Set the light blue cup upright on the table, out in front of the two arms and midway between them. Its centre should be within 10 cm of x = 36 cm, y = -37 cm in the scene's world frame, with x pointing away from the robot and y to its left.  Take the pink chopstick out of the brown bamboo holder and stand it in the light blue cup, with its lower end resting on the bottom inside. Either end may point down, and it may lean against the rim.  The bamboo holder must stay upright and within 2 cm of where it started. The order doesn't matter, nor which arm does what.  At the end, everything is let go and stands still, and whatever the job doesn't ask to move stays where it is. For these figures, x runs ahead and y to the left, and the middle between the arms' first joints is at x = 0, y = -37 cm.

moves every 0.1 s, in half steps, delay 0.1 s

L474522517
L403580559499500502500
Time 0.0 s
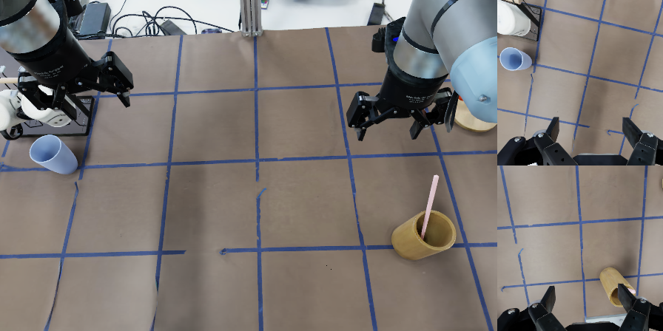C565 R554632326504600491600496498088 L431616334502600504597497523087

L302660599498500503500
L314650590
L351620566
L292664560496500502500
L335628541
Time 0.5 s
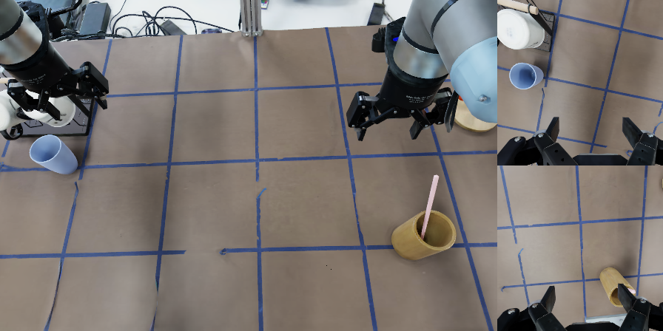C565 R554632326504600491600496498088 L410633345501600503597498523087

L262686534496500502500
L311648520
L279672502496500502500
L337628494
L355616487
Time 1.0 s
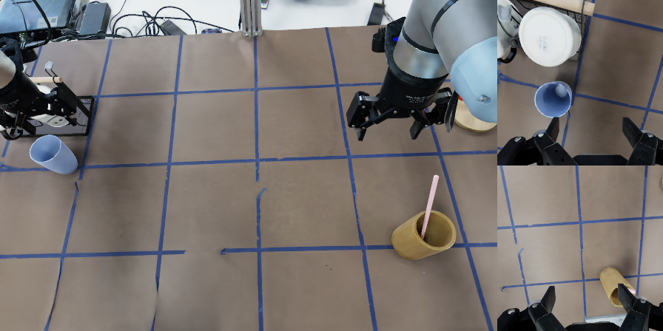C565 R554632326504600491600496498088 L380656350500600501597499523087

L403578487
L439550490
L467528494
L482514496
L491508498
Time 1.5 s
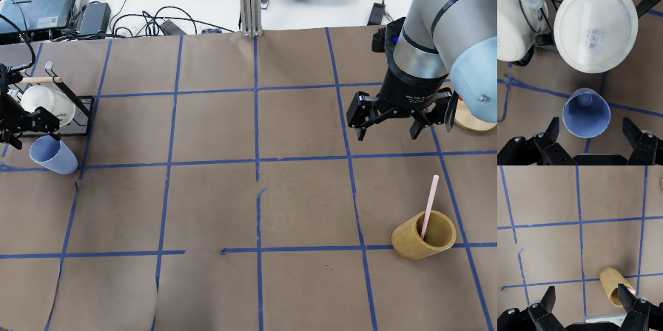C565 R554632326504600491600496498088 L365668349500600500597500523087

L497504498
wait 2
L503498500
L504496501
L504496501
L504496501
L504496501
L503496502
L502496501
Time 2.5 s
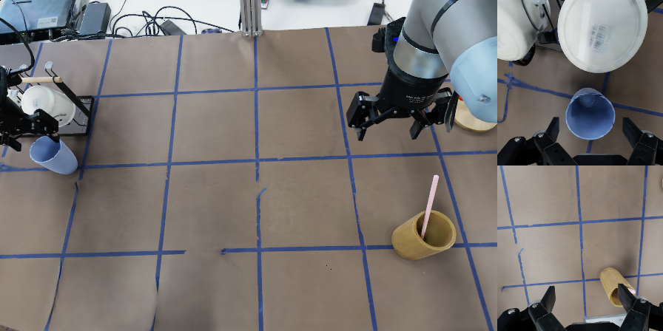C565 R554632326504600491600496498088 L365669348500600500597500523087

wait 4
L499510502
L502522501
L502532501
L501544498
L501548498
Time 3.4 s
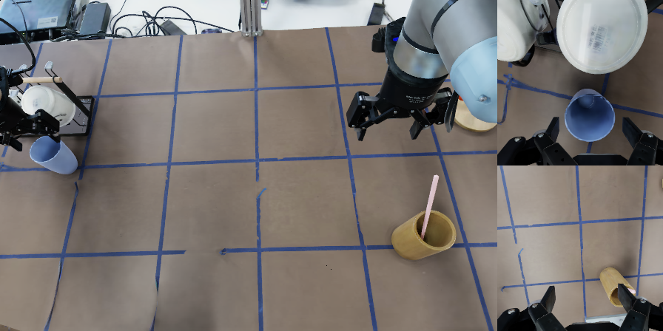C565 R554632326504600491600496498088 L365670349500600501597500523087

L501548498
L501540498
L501538498
L501536498
L501534498
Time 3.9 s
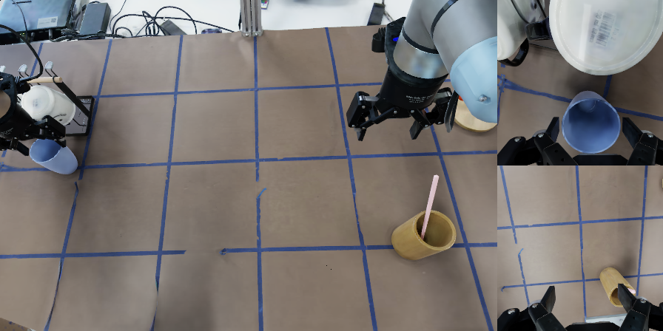C565 R554632326504600491600496498088 L365676349500600501597500523087

L501528498
L501520498
L501514498498500499460
L501510498498500499460
L501506498498500499460
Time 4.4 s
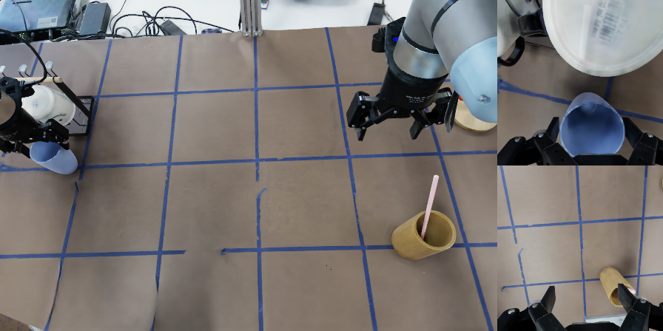C565 R554632326504600491600496498088 L365679349500600501597500523087

L501506498
L501504498498500499460
L501504498498500499460
L501504498498500499460
L501504498
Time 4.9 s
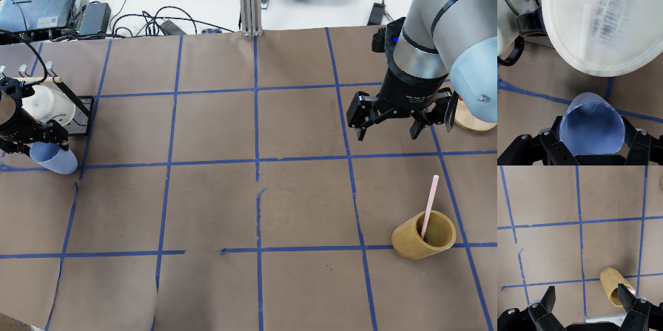C565 R554632326504600491600496498088 L365679349500600500597500523079

L501504498
L501504498
L501504498
L501492498
L501480498
L501474498
L500462500
L499454502
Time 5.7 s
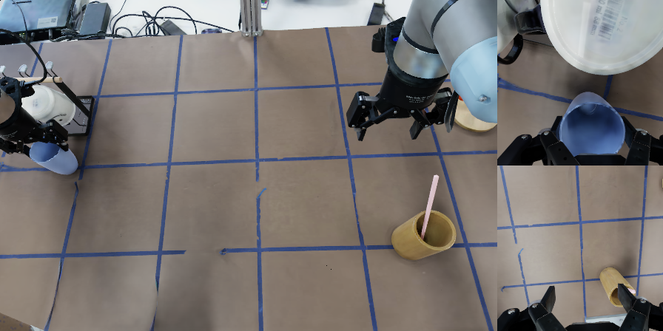C565 R554632326504600491600496498088 L365678348501600499597499523079

L499454502
L499462502
L499474502
L499482502
L499490502
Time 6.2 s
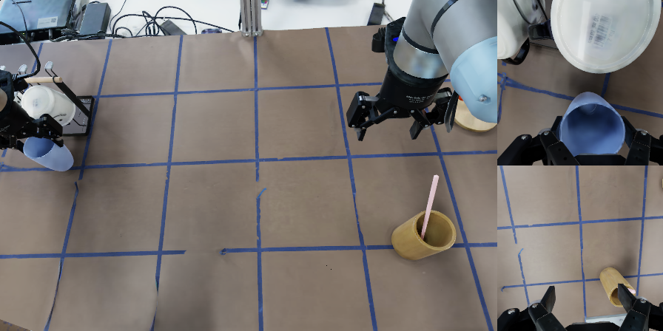C565 R554632326504600491600496498088 L365673348501600499597499523079

L499492502
L499494502
L499494502
L499496502
L499496502
L499496502
L499496502
L499496502
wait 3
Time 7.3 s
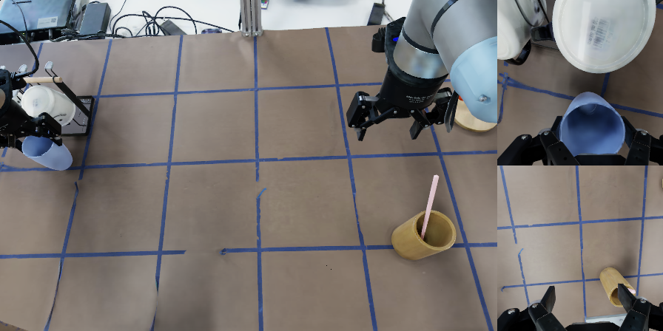C565 R554632326504600491600496498088 L365672348501600499597500523079

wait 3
L513502503
L552502508
L611504514
L681506516
L751508507
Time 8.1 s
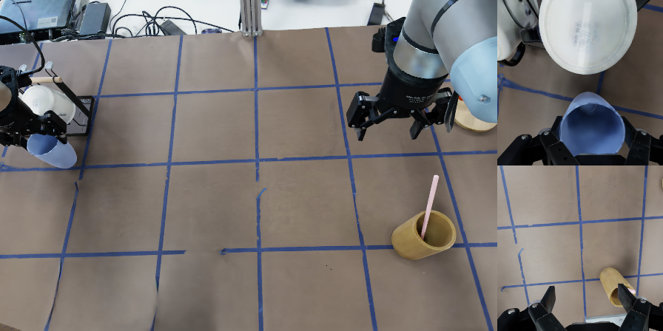C565 R554632326504600491600496498088 L370671350500600500597500523079

L715508502
L759508485
L797510459
L745508461
L784510431
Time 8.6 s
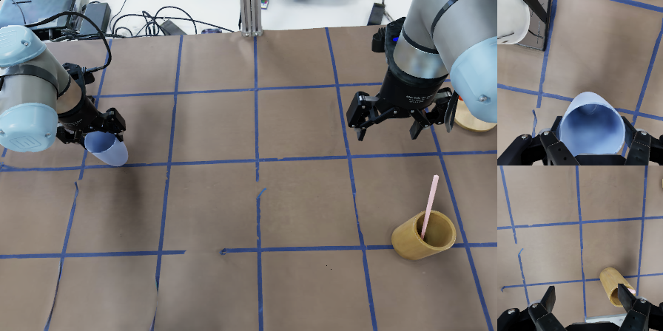C565 R554632326504600491600496498088 L407672350500600500597500523079

L709508441
L747508409
L686506425
L726508391
L748510357
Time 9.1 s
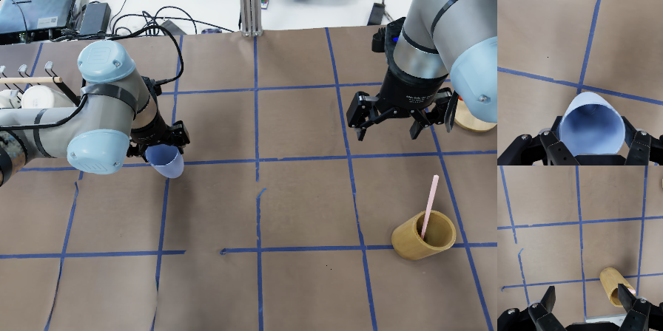C565 R554632326504600491600496498088 L443673340500600500597500523079

L702508376
L710508350
L700508337
L654508366
L642508362
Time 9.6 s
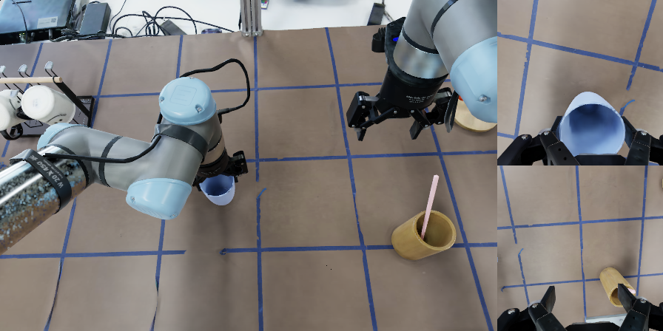C565 R554632326504600491600496498088 L476674320501600500597500523079

L617508374
L593506395
L562504424
L537504453
L518502474
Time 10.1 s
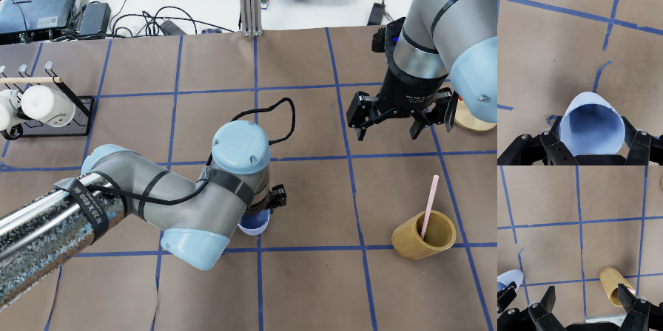C565 R554632326504600491600496498088 L493675303501600500597499523079

L508502486
L503502492
L502502494
L499502494
L498502496
L498502496
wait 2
L498510499
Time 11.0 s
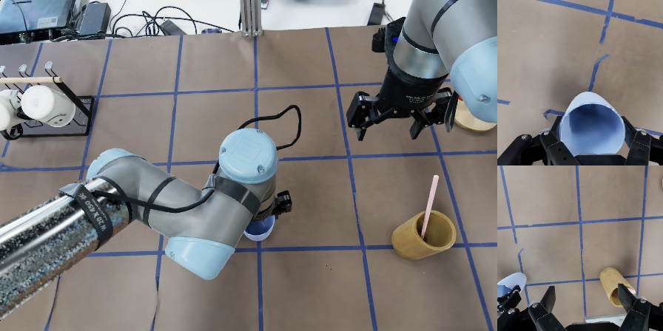C565 R554632326504600491600496498088 L494675301500600500597500523079

L500520500
L500524500
L500528500
L500526500
L500522500
L500516500
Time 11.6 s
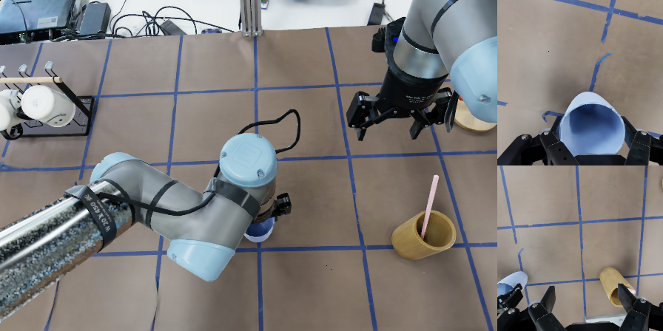C565 R554632326504600491600496498088 L494678301500600500597500523079

L500512500
L500508500500500500514
L502504501500500500508
L500504500500500500508
L500504500499500502508
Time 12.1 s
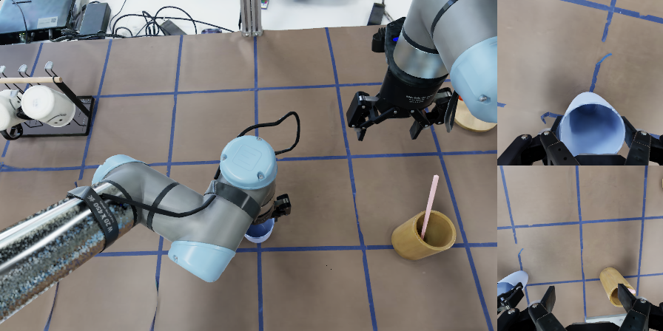C565 R554632326504600491600496498088 L494679301500600500597500523079

L500504500499500502508
hold
hold
hold
hold
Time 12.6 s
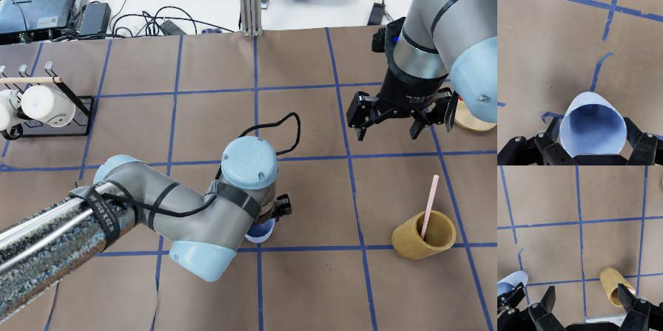C565 R554632326504600491600496498088 L494679301500600500597500523087

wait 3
L500488500
L500476500
L500464500
L500460500
L500456500
L500454500
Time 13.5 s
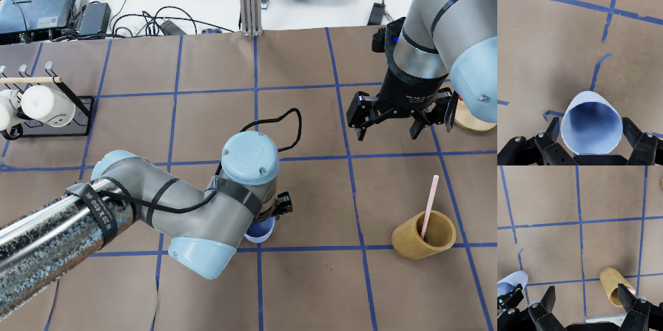C565 R554632326504600491600496498088 L494676301500600499597501523087

L500452500
L500450500
L500456500
L500466500
L500478500
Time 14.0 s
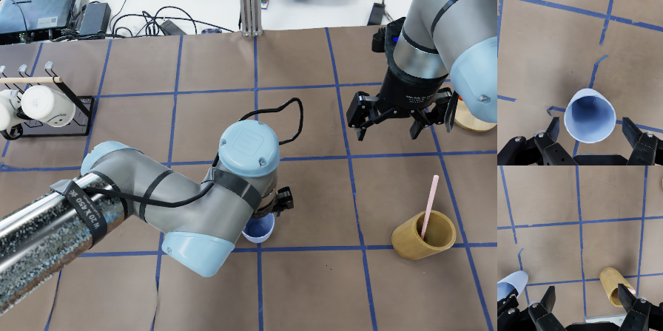C565 R554632326504600491600496498088 L494670301500600499597501523087

L500486500
L500492500
L500496500
hold
hold
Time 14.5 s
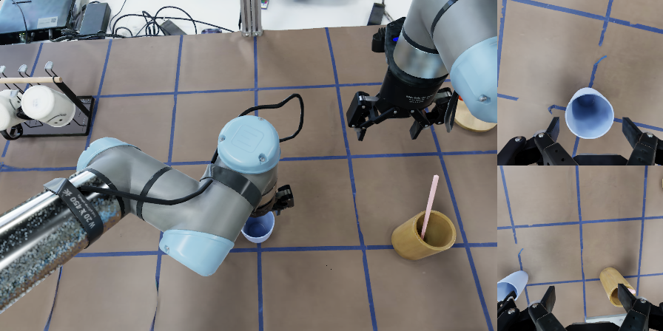C565 R554632326504600491600496498088 L494668301500600499597501523087

L485490506
L443472524
L383446545
L315422558
L256402557
L294418541
L272414524
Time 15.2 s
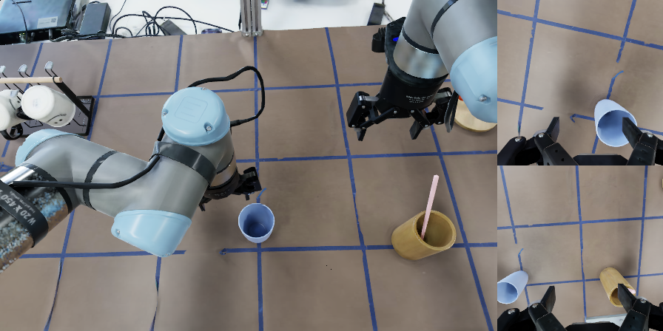C565 R554632326504600491600496498088 L475659308500600500597500523087

L267416502
L262416486
L280424472
L328442469
L386464474
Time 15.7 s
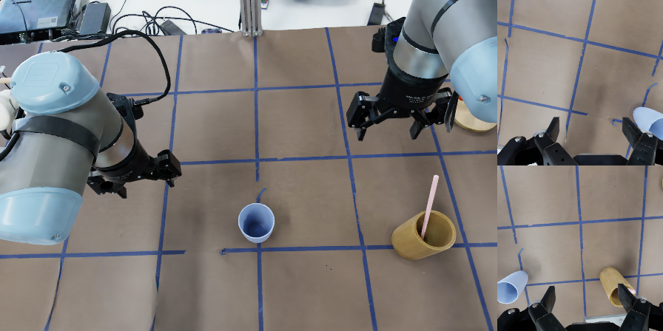C565 R554632326504600491600496498088 L441646309500600500597500523087

L434480481
L466490488
L483496492
L492500497
L495500496
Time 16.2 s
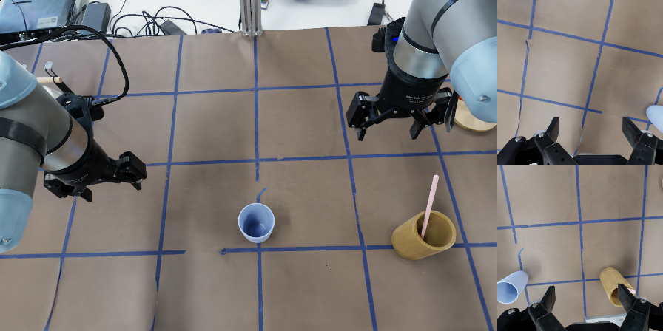C565 R554632326504600491600496498088 L430642307500600500597500523087

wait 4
R508502496500498500500
R534506486503494502500
R565514470505486504500
R600524451508478506500
R622534433509472507500
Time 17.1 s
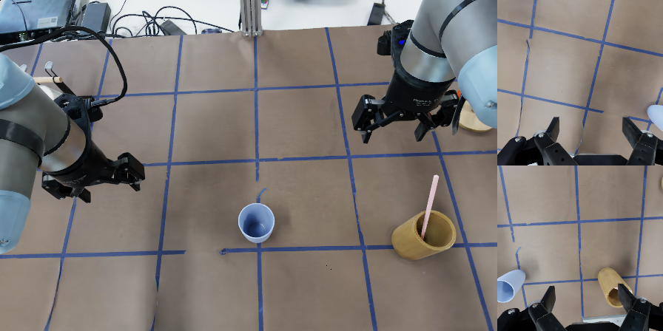C565 R557633324503600492600497501088 L429642306500600500597500523087

R632544420512468507500
R626550414512466507500
R610550419512470504500
R583540433510476503500
R553528455507484501500
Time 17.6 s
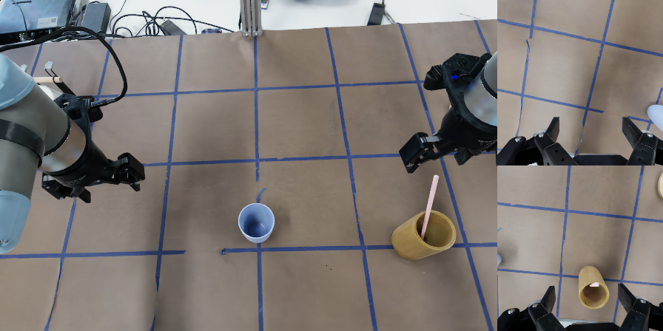C565 R576639313500600497599500517088 L429643306500600499597500523087

R531516474504490501500
R516510487503494500500
R508504493
R502502497
hold
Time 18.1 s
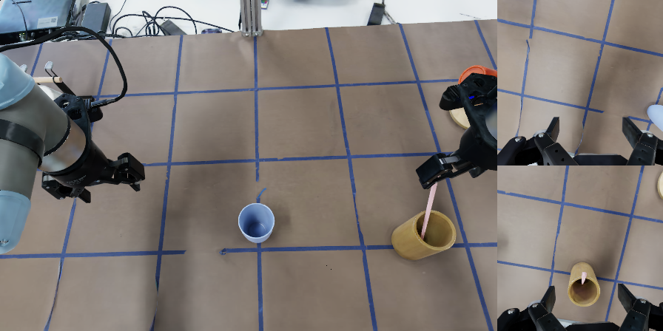C565 R581642309500600500598500522088 L429643306500600499597500523087

hold
hold
hold
R501512498500500500460
R498522499500500500460
R498532499500500500460
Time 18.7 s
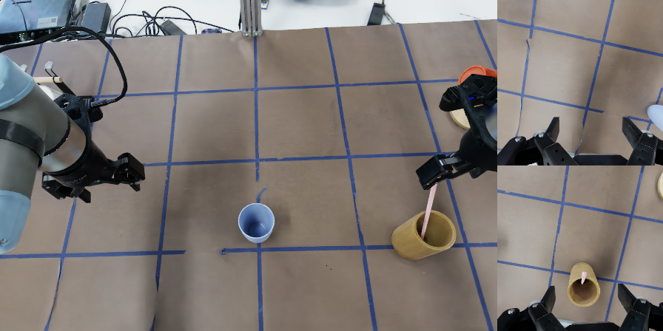C565 R581643308500600500597500522088 L429643306500600499597500523087

R498540499
R498546499499498502460
R497548498499498502471
R497548498500498500480
R497548498500498500481
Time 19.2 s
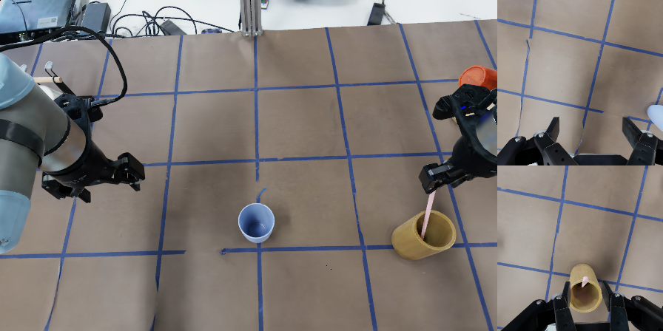C565 R581648308500600500597500523041 L429642306500600500597500523087

R498548499500500500494
R498546499
R500536500500500500473
R500524500500500500472
R500514500500500500472
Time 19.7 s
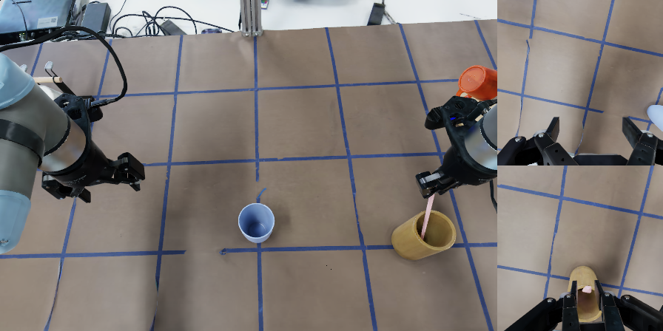C565 R580655308500600500597500523028 L429642306500600500597500523087

R500508500
R500504500499500502488
R498504499499500502493
R498502499499500502493
R498502499499500502493
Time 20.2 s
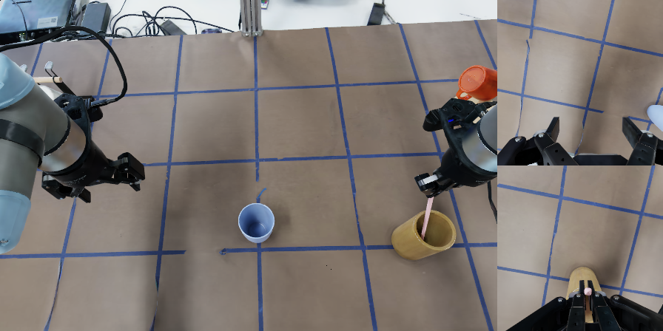C565 R580656308500600501597500523007 L429642306500600500597500523087

hold
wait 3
R499486502
R499474504
R499462507
R498466509
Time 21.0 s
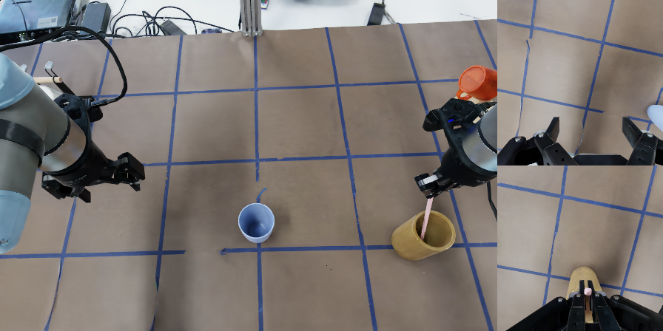C565 R580655308499600500597501523007 L429642306500600500597500523087

R498462509
R498460509
R497456510
R497452510
R497448510
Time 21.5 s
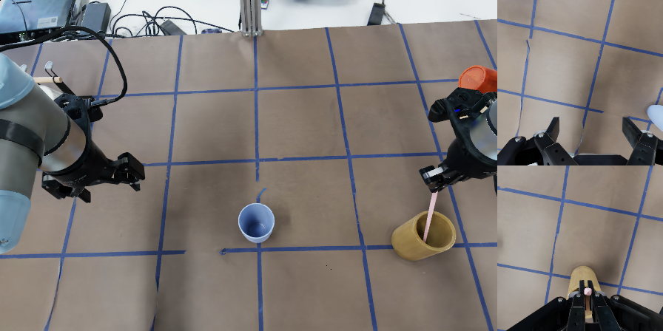C565 R580650309499600500597501523007 L429642306500600500597500523087

R497448510
R497452510
R497452510
R497452510
R497450510
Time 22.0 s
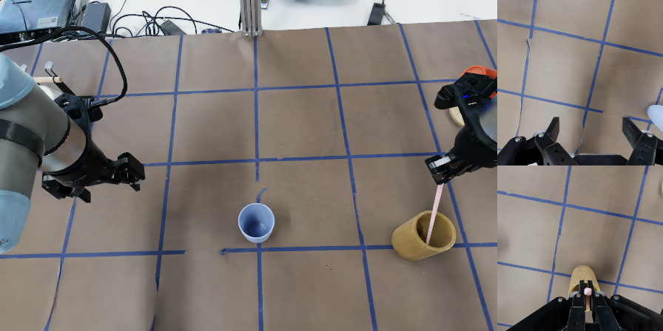C565 R580643311499600500597501523007 L429642306500600500597500523087

R497448510
R497448510
R497448510
R497448510
R495458509
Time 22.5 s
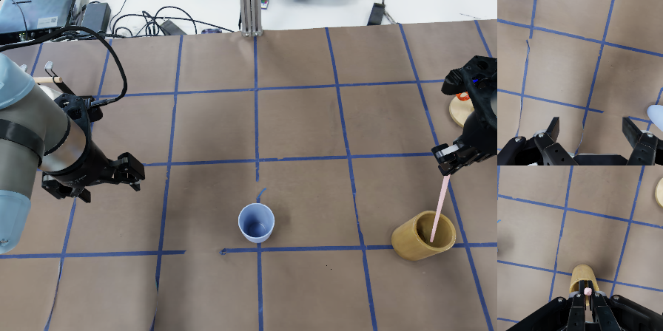C565 R579636312499600500597501523007 L429642306500600500597500523087

R495458509
R497458510
R497454510
R497452510
R498458509
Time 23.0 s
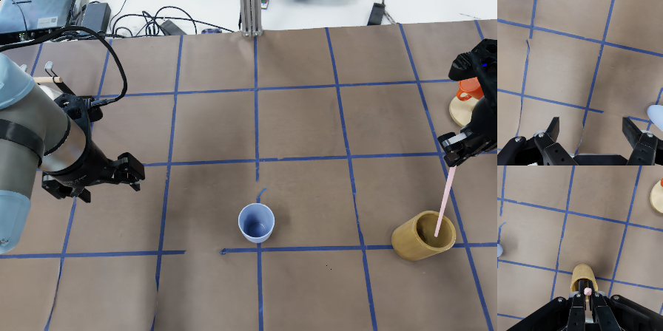C565 R579630313499600500597501523007 L429642306500600500597500523087

R498470506
R499480504
R498488503
R499494502
R499496502
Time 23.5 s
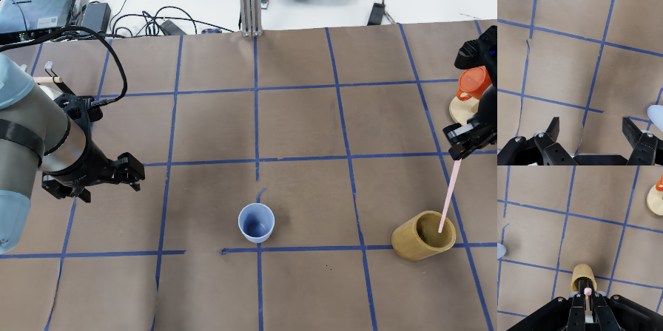C565 R579626314499600500597501523007 L429642306500600500597500523087

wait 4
R488498506
R460498519502500497493
R412498538505500497493
R354498553508500496493
R292500560511500496493
R235502556514500498493
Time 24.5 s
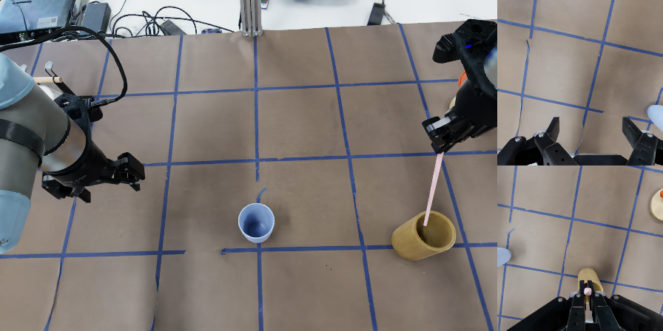C565 R570625318500600502597499523007 L429642306500600500597500523087

R280504540511500499493
R246506522512500501493
R224510499512500504493
R277508492510500503493
R256512473511500506493
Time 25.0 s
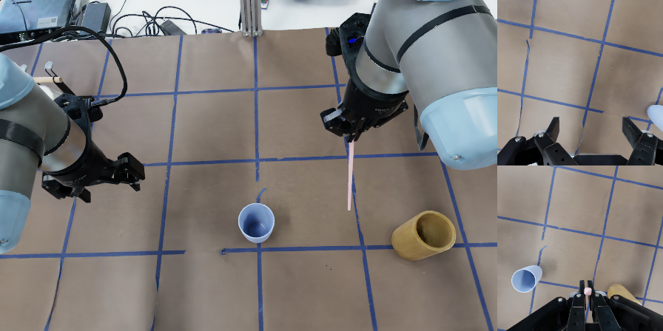C565 R533626324501600508597498523007 L429642306500600500597500523087

R259512457511500506493
R268514445509500507493
R307512447508500506493
R369508460505500504493
R421506474
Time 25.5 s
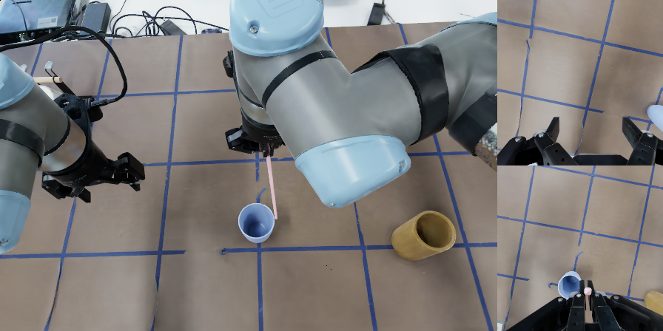C565 R498627318498599513597499523007 L429642306500600500597500523087

R460504486
R482502494
R491502498
hold
hold
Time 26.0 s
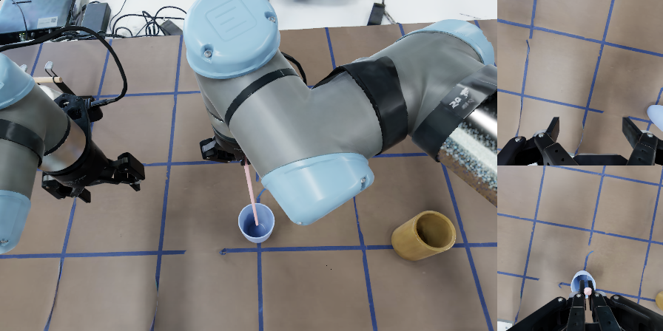C565 R491628315497599513597500523007 L429642306500600500597500523087

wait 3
R503510500
R501522498
R502532497
R504542495
R502546497
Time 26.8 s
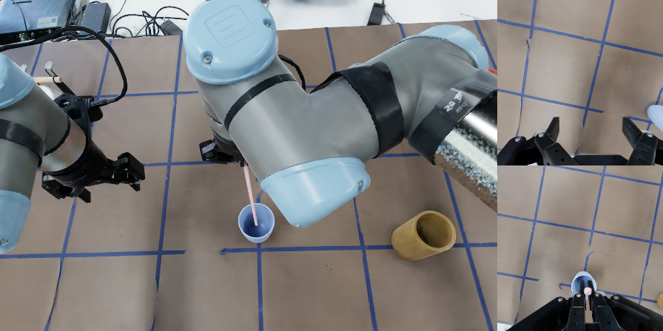C565 R491630315497599514597500523007 L429642306500600500597500523087

R502548497
R502548497
R502550497
R501550498
R503550500
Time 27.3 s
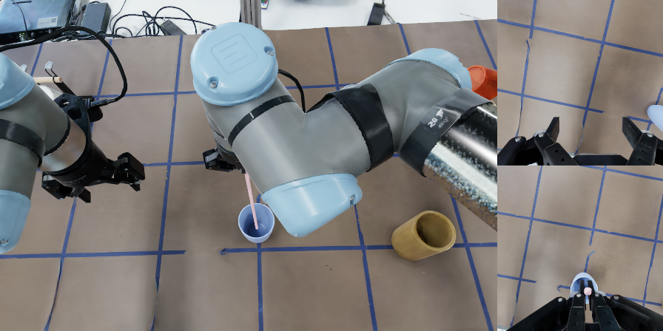C565 R491636315497599514597500523007 L429642306500600500597500523087

R503550500
R503550500
R503548500
R503548500
R503548500
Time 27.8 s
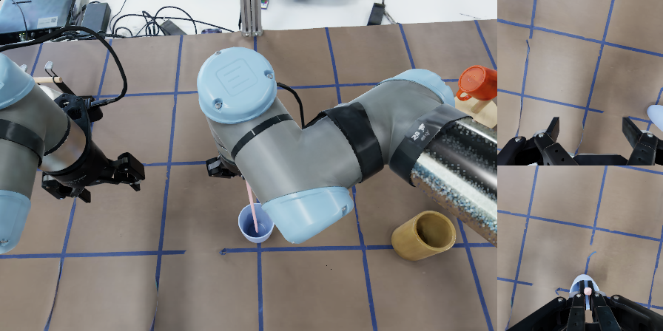C565 R491644315497599514597500523007 L429642306500600500597500523087

R501550498
R501550498
R503550500
R503546500
R504544498
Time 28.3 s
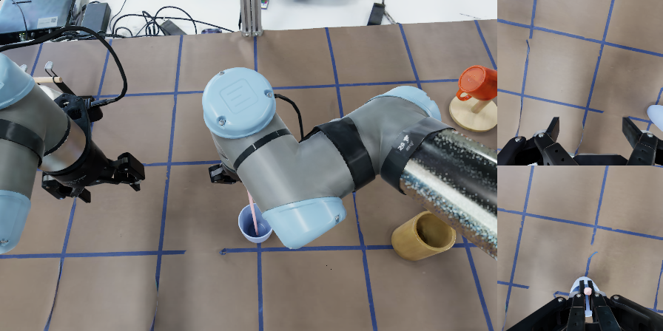C565 R491651315497599514597500523007 L429642306500600500597500523087

R504536498
R503532500
R503522500
R503514500
R501510498500500500535
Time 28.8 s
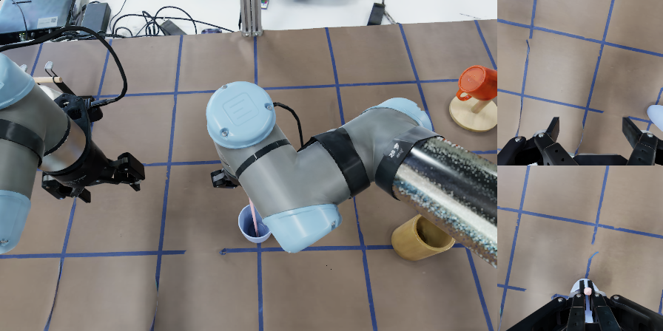C565 R491656315497599514597500523007 L429642306500600500597500523087

R501506498500500500535
R501504498500500500535
R501502498500500500535
R501502498500500500522
R501500498500500500506
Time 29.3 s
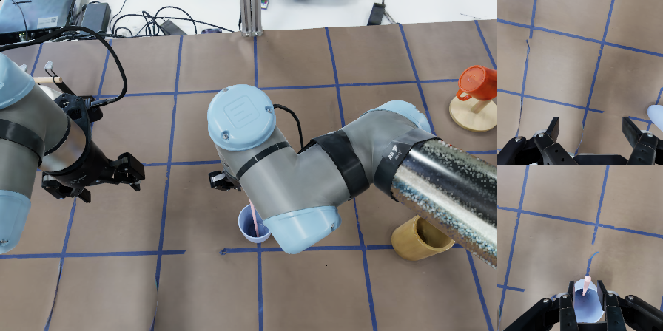C565 R491656315497599514597500523039 L429642306500600500597500523087

hold
hold
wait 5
R502488501500500500540
R502476501500500500540
R502464501500500500540
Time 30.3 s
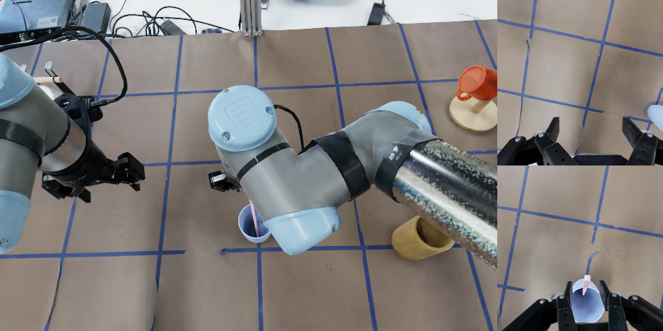C565 R491656315497599514597500523042 L429642306500600500597500523087

R499466502500500500540
R499462502500500500530
R499460502500500500515
R499456502500500500505
R499454502500500500505
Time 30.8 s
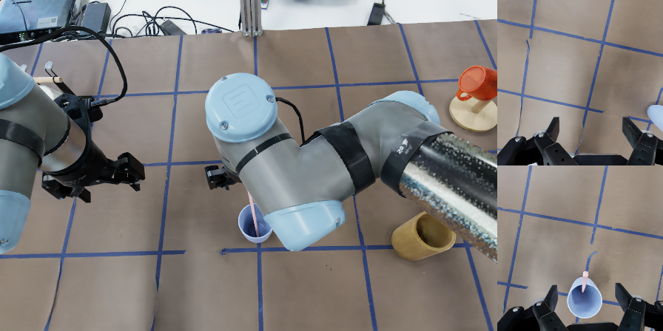C565 R491651315497599514597500523084 L429642306500600500597500523087

R499452502
R500450500
R500460500
R500460500
R497458500
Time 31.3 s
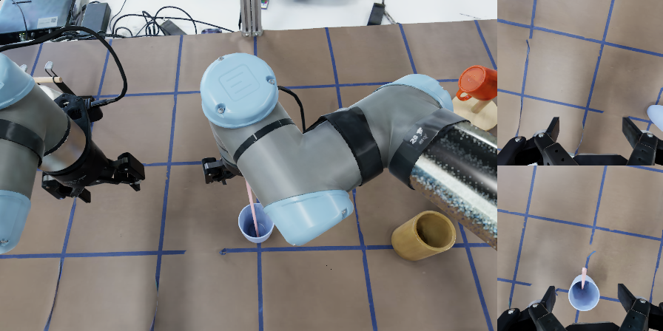C565 R491644315497599514597500523087 L429642306500600500597500523087

R497456500
R497452500
R497462500
R497474500
R498484499
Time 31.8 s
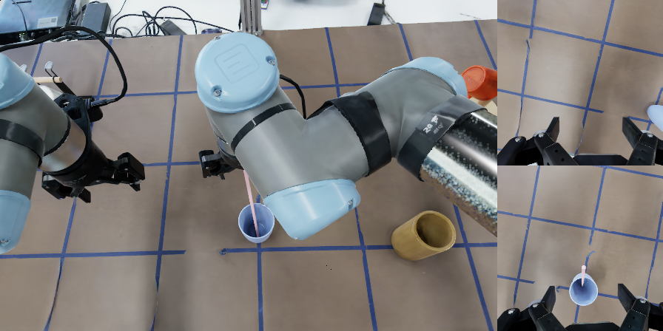C565 R491638315497599514597500523087 L429642306500600500597500523087

R498492499
hold
hold
hold
hold
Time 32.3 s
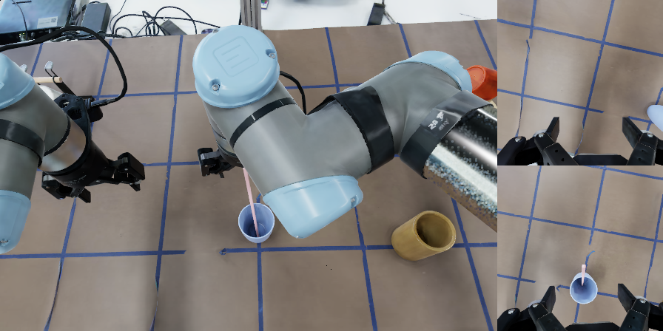C565 R491636315497599514597500523087 L429642306500600500597500523087

hold
hold
hold
hold
hold
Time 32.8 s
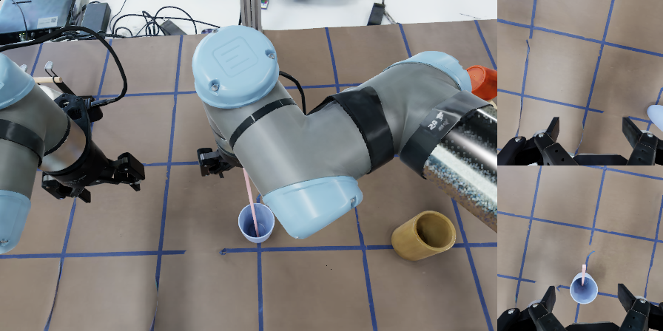C565 R491636315497599514597500523087 L429642306500600500597500523087

hold
hold
hold
hold
hold
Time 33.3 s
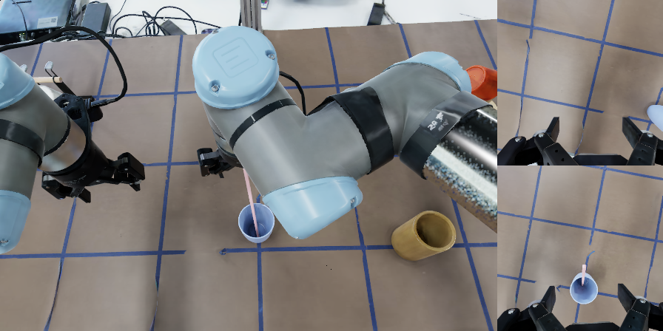C565 R491636315497599514597500523087 L429642306500600500597500523087

done
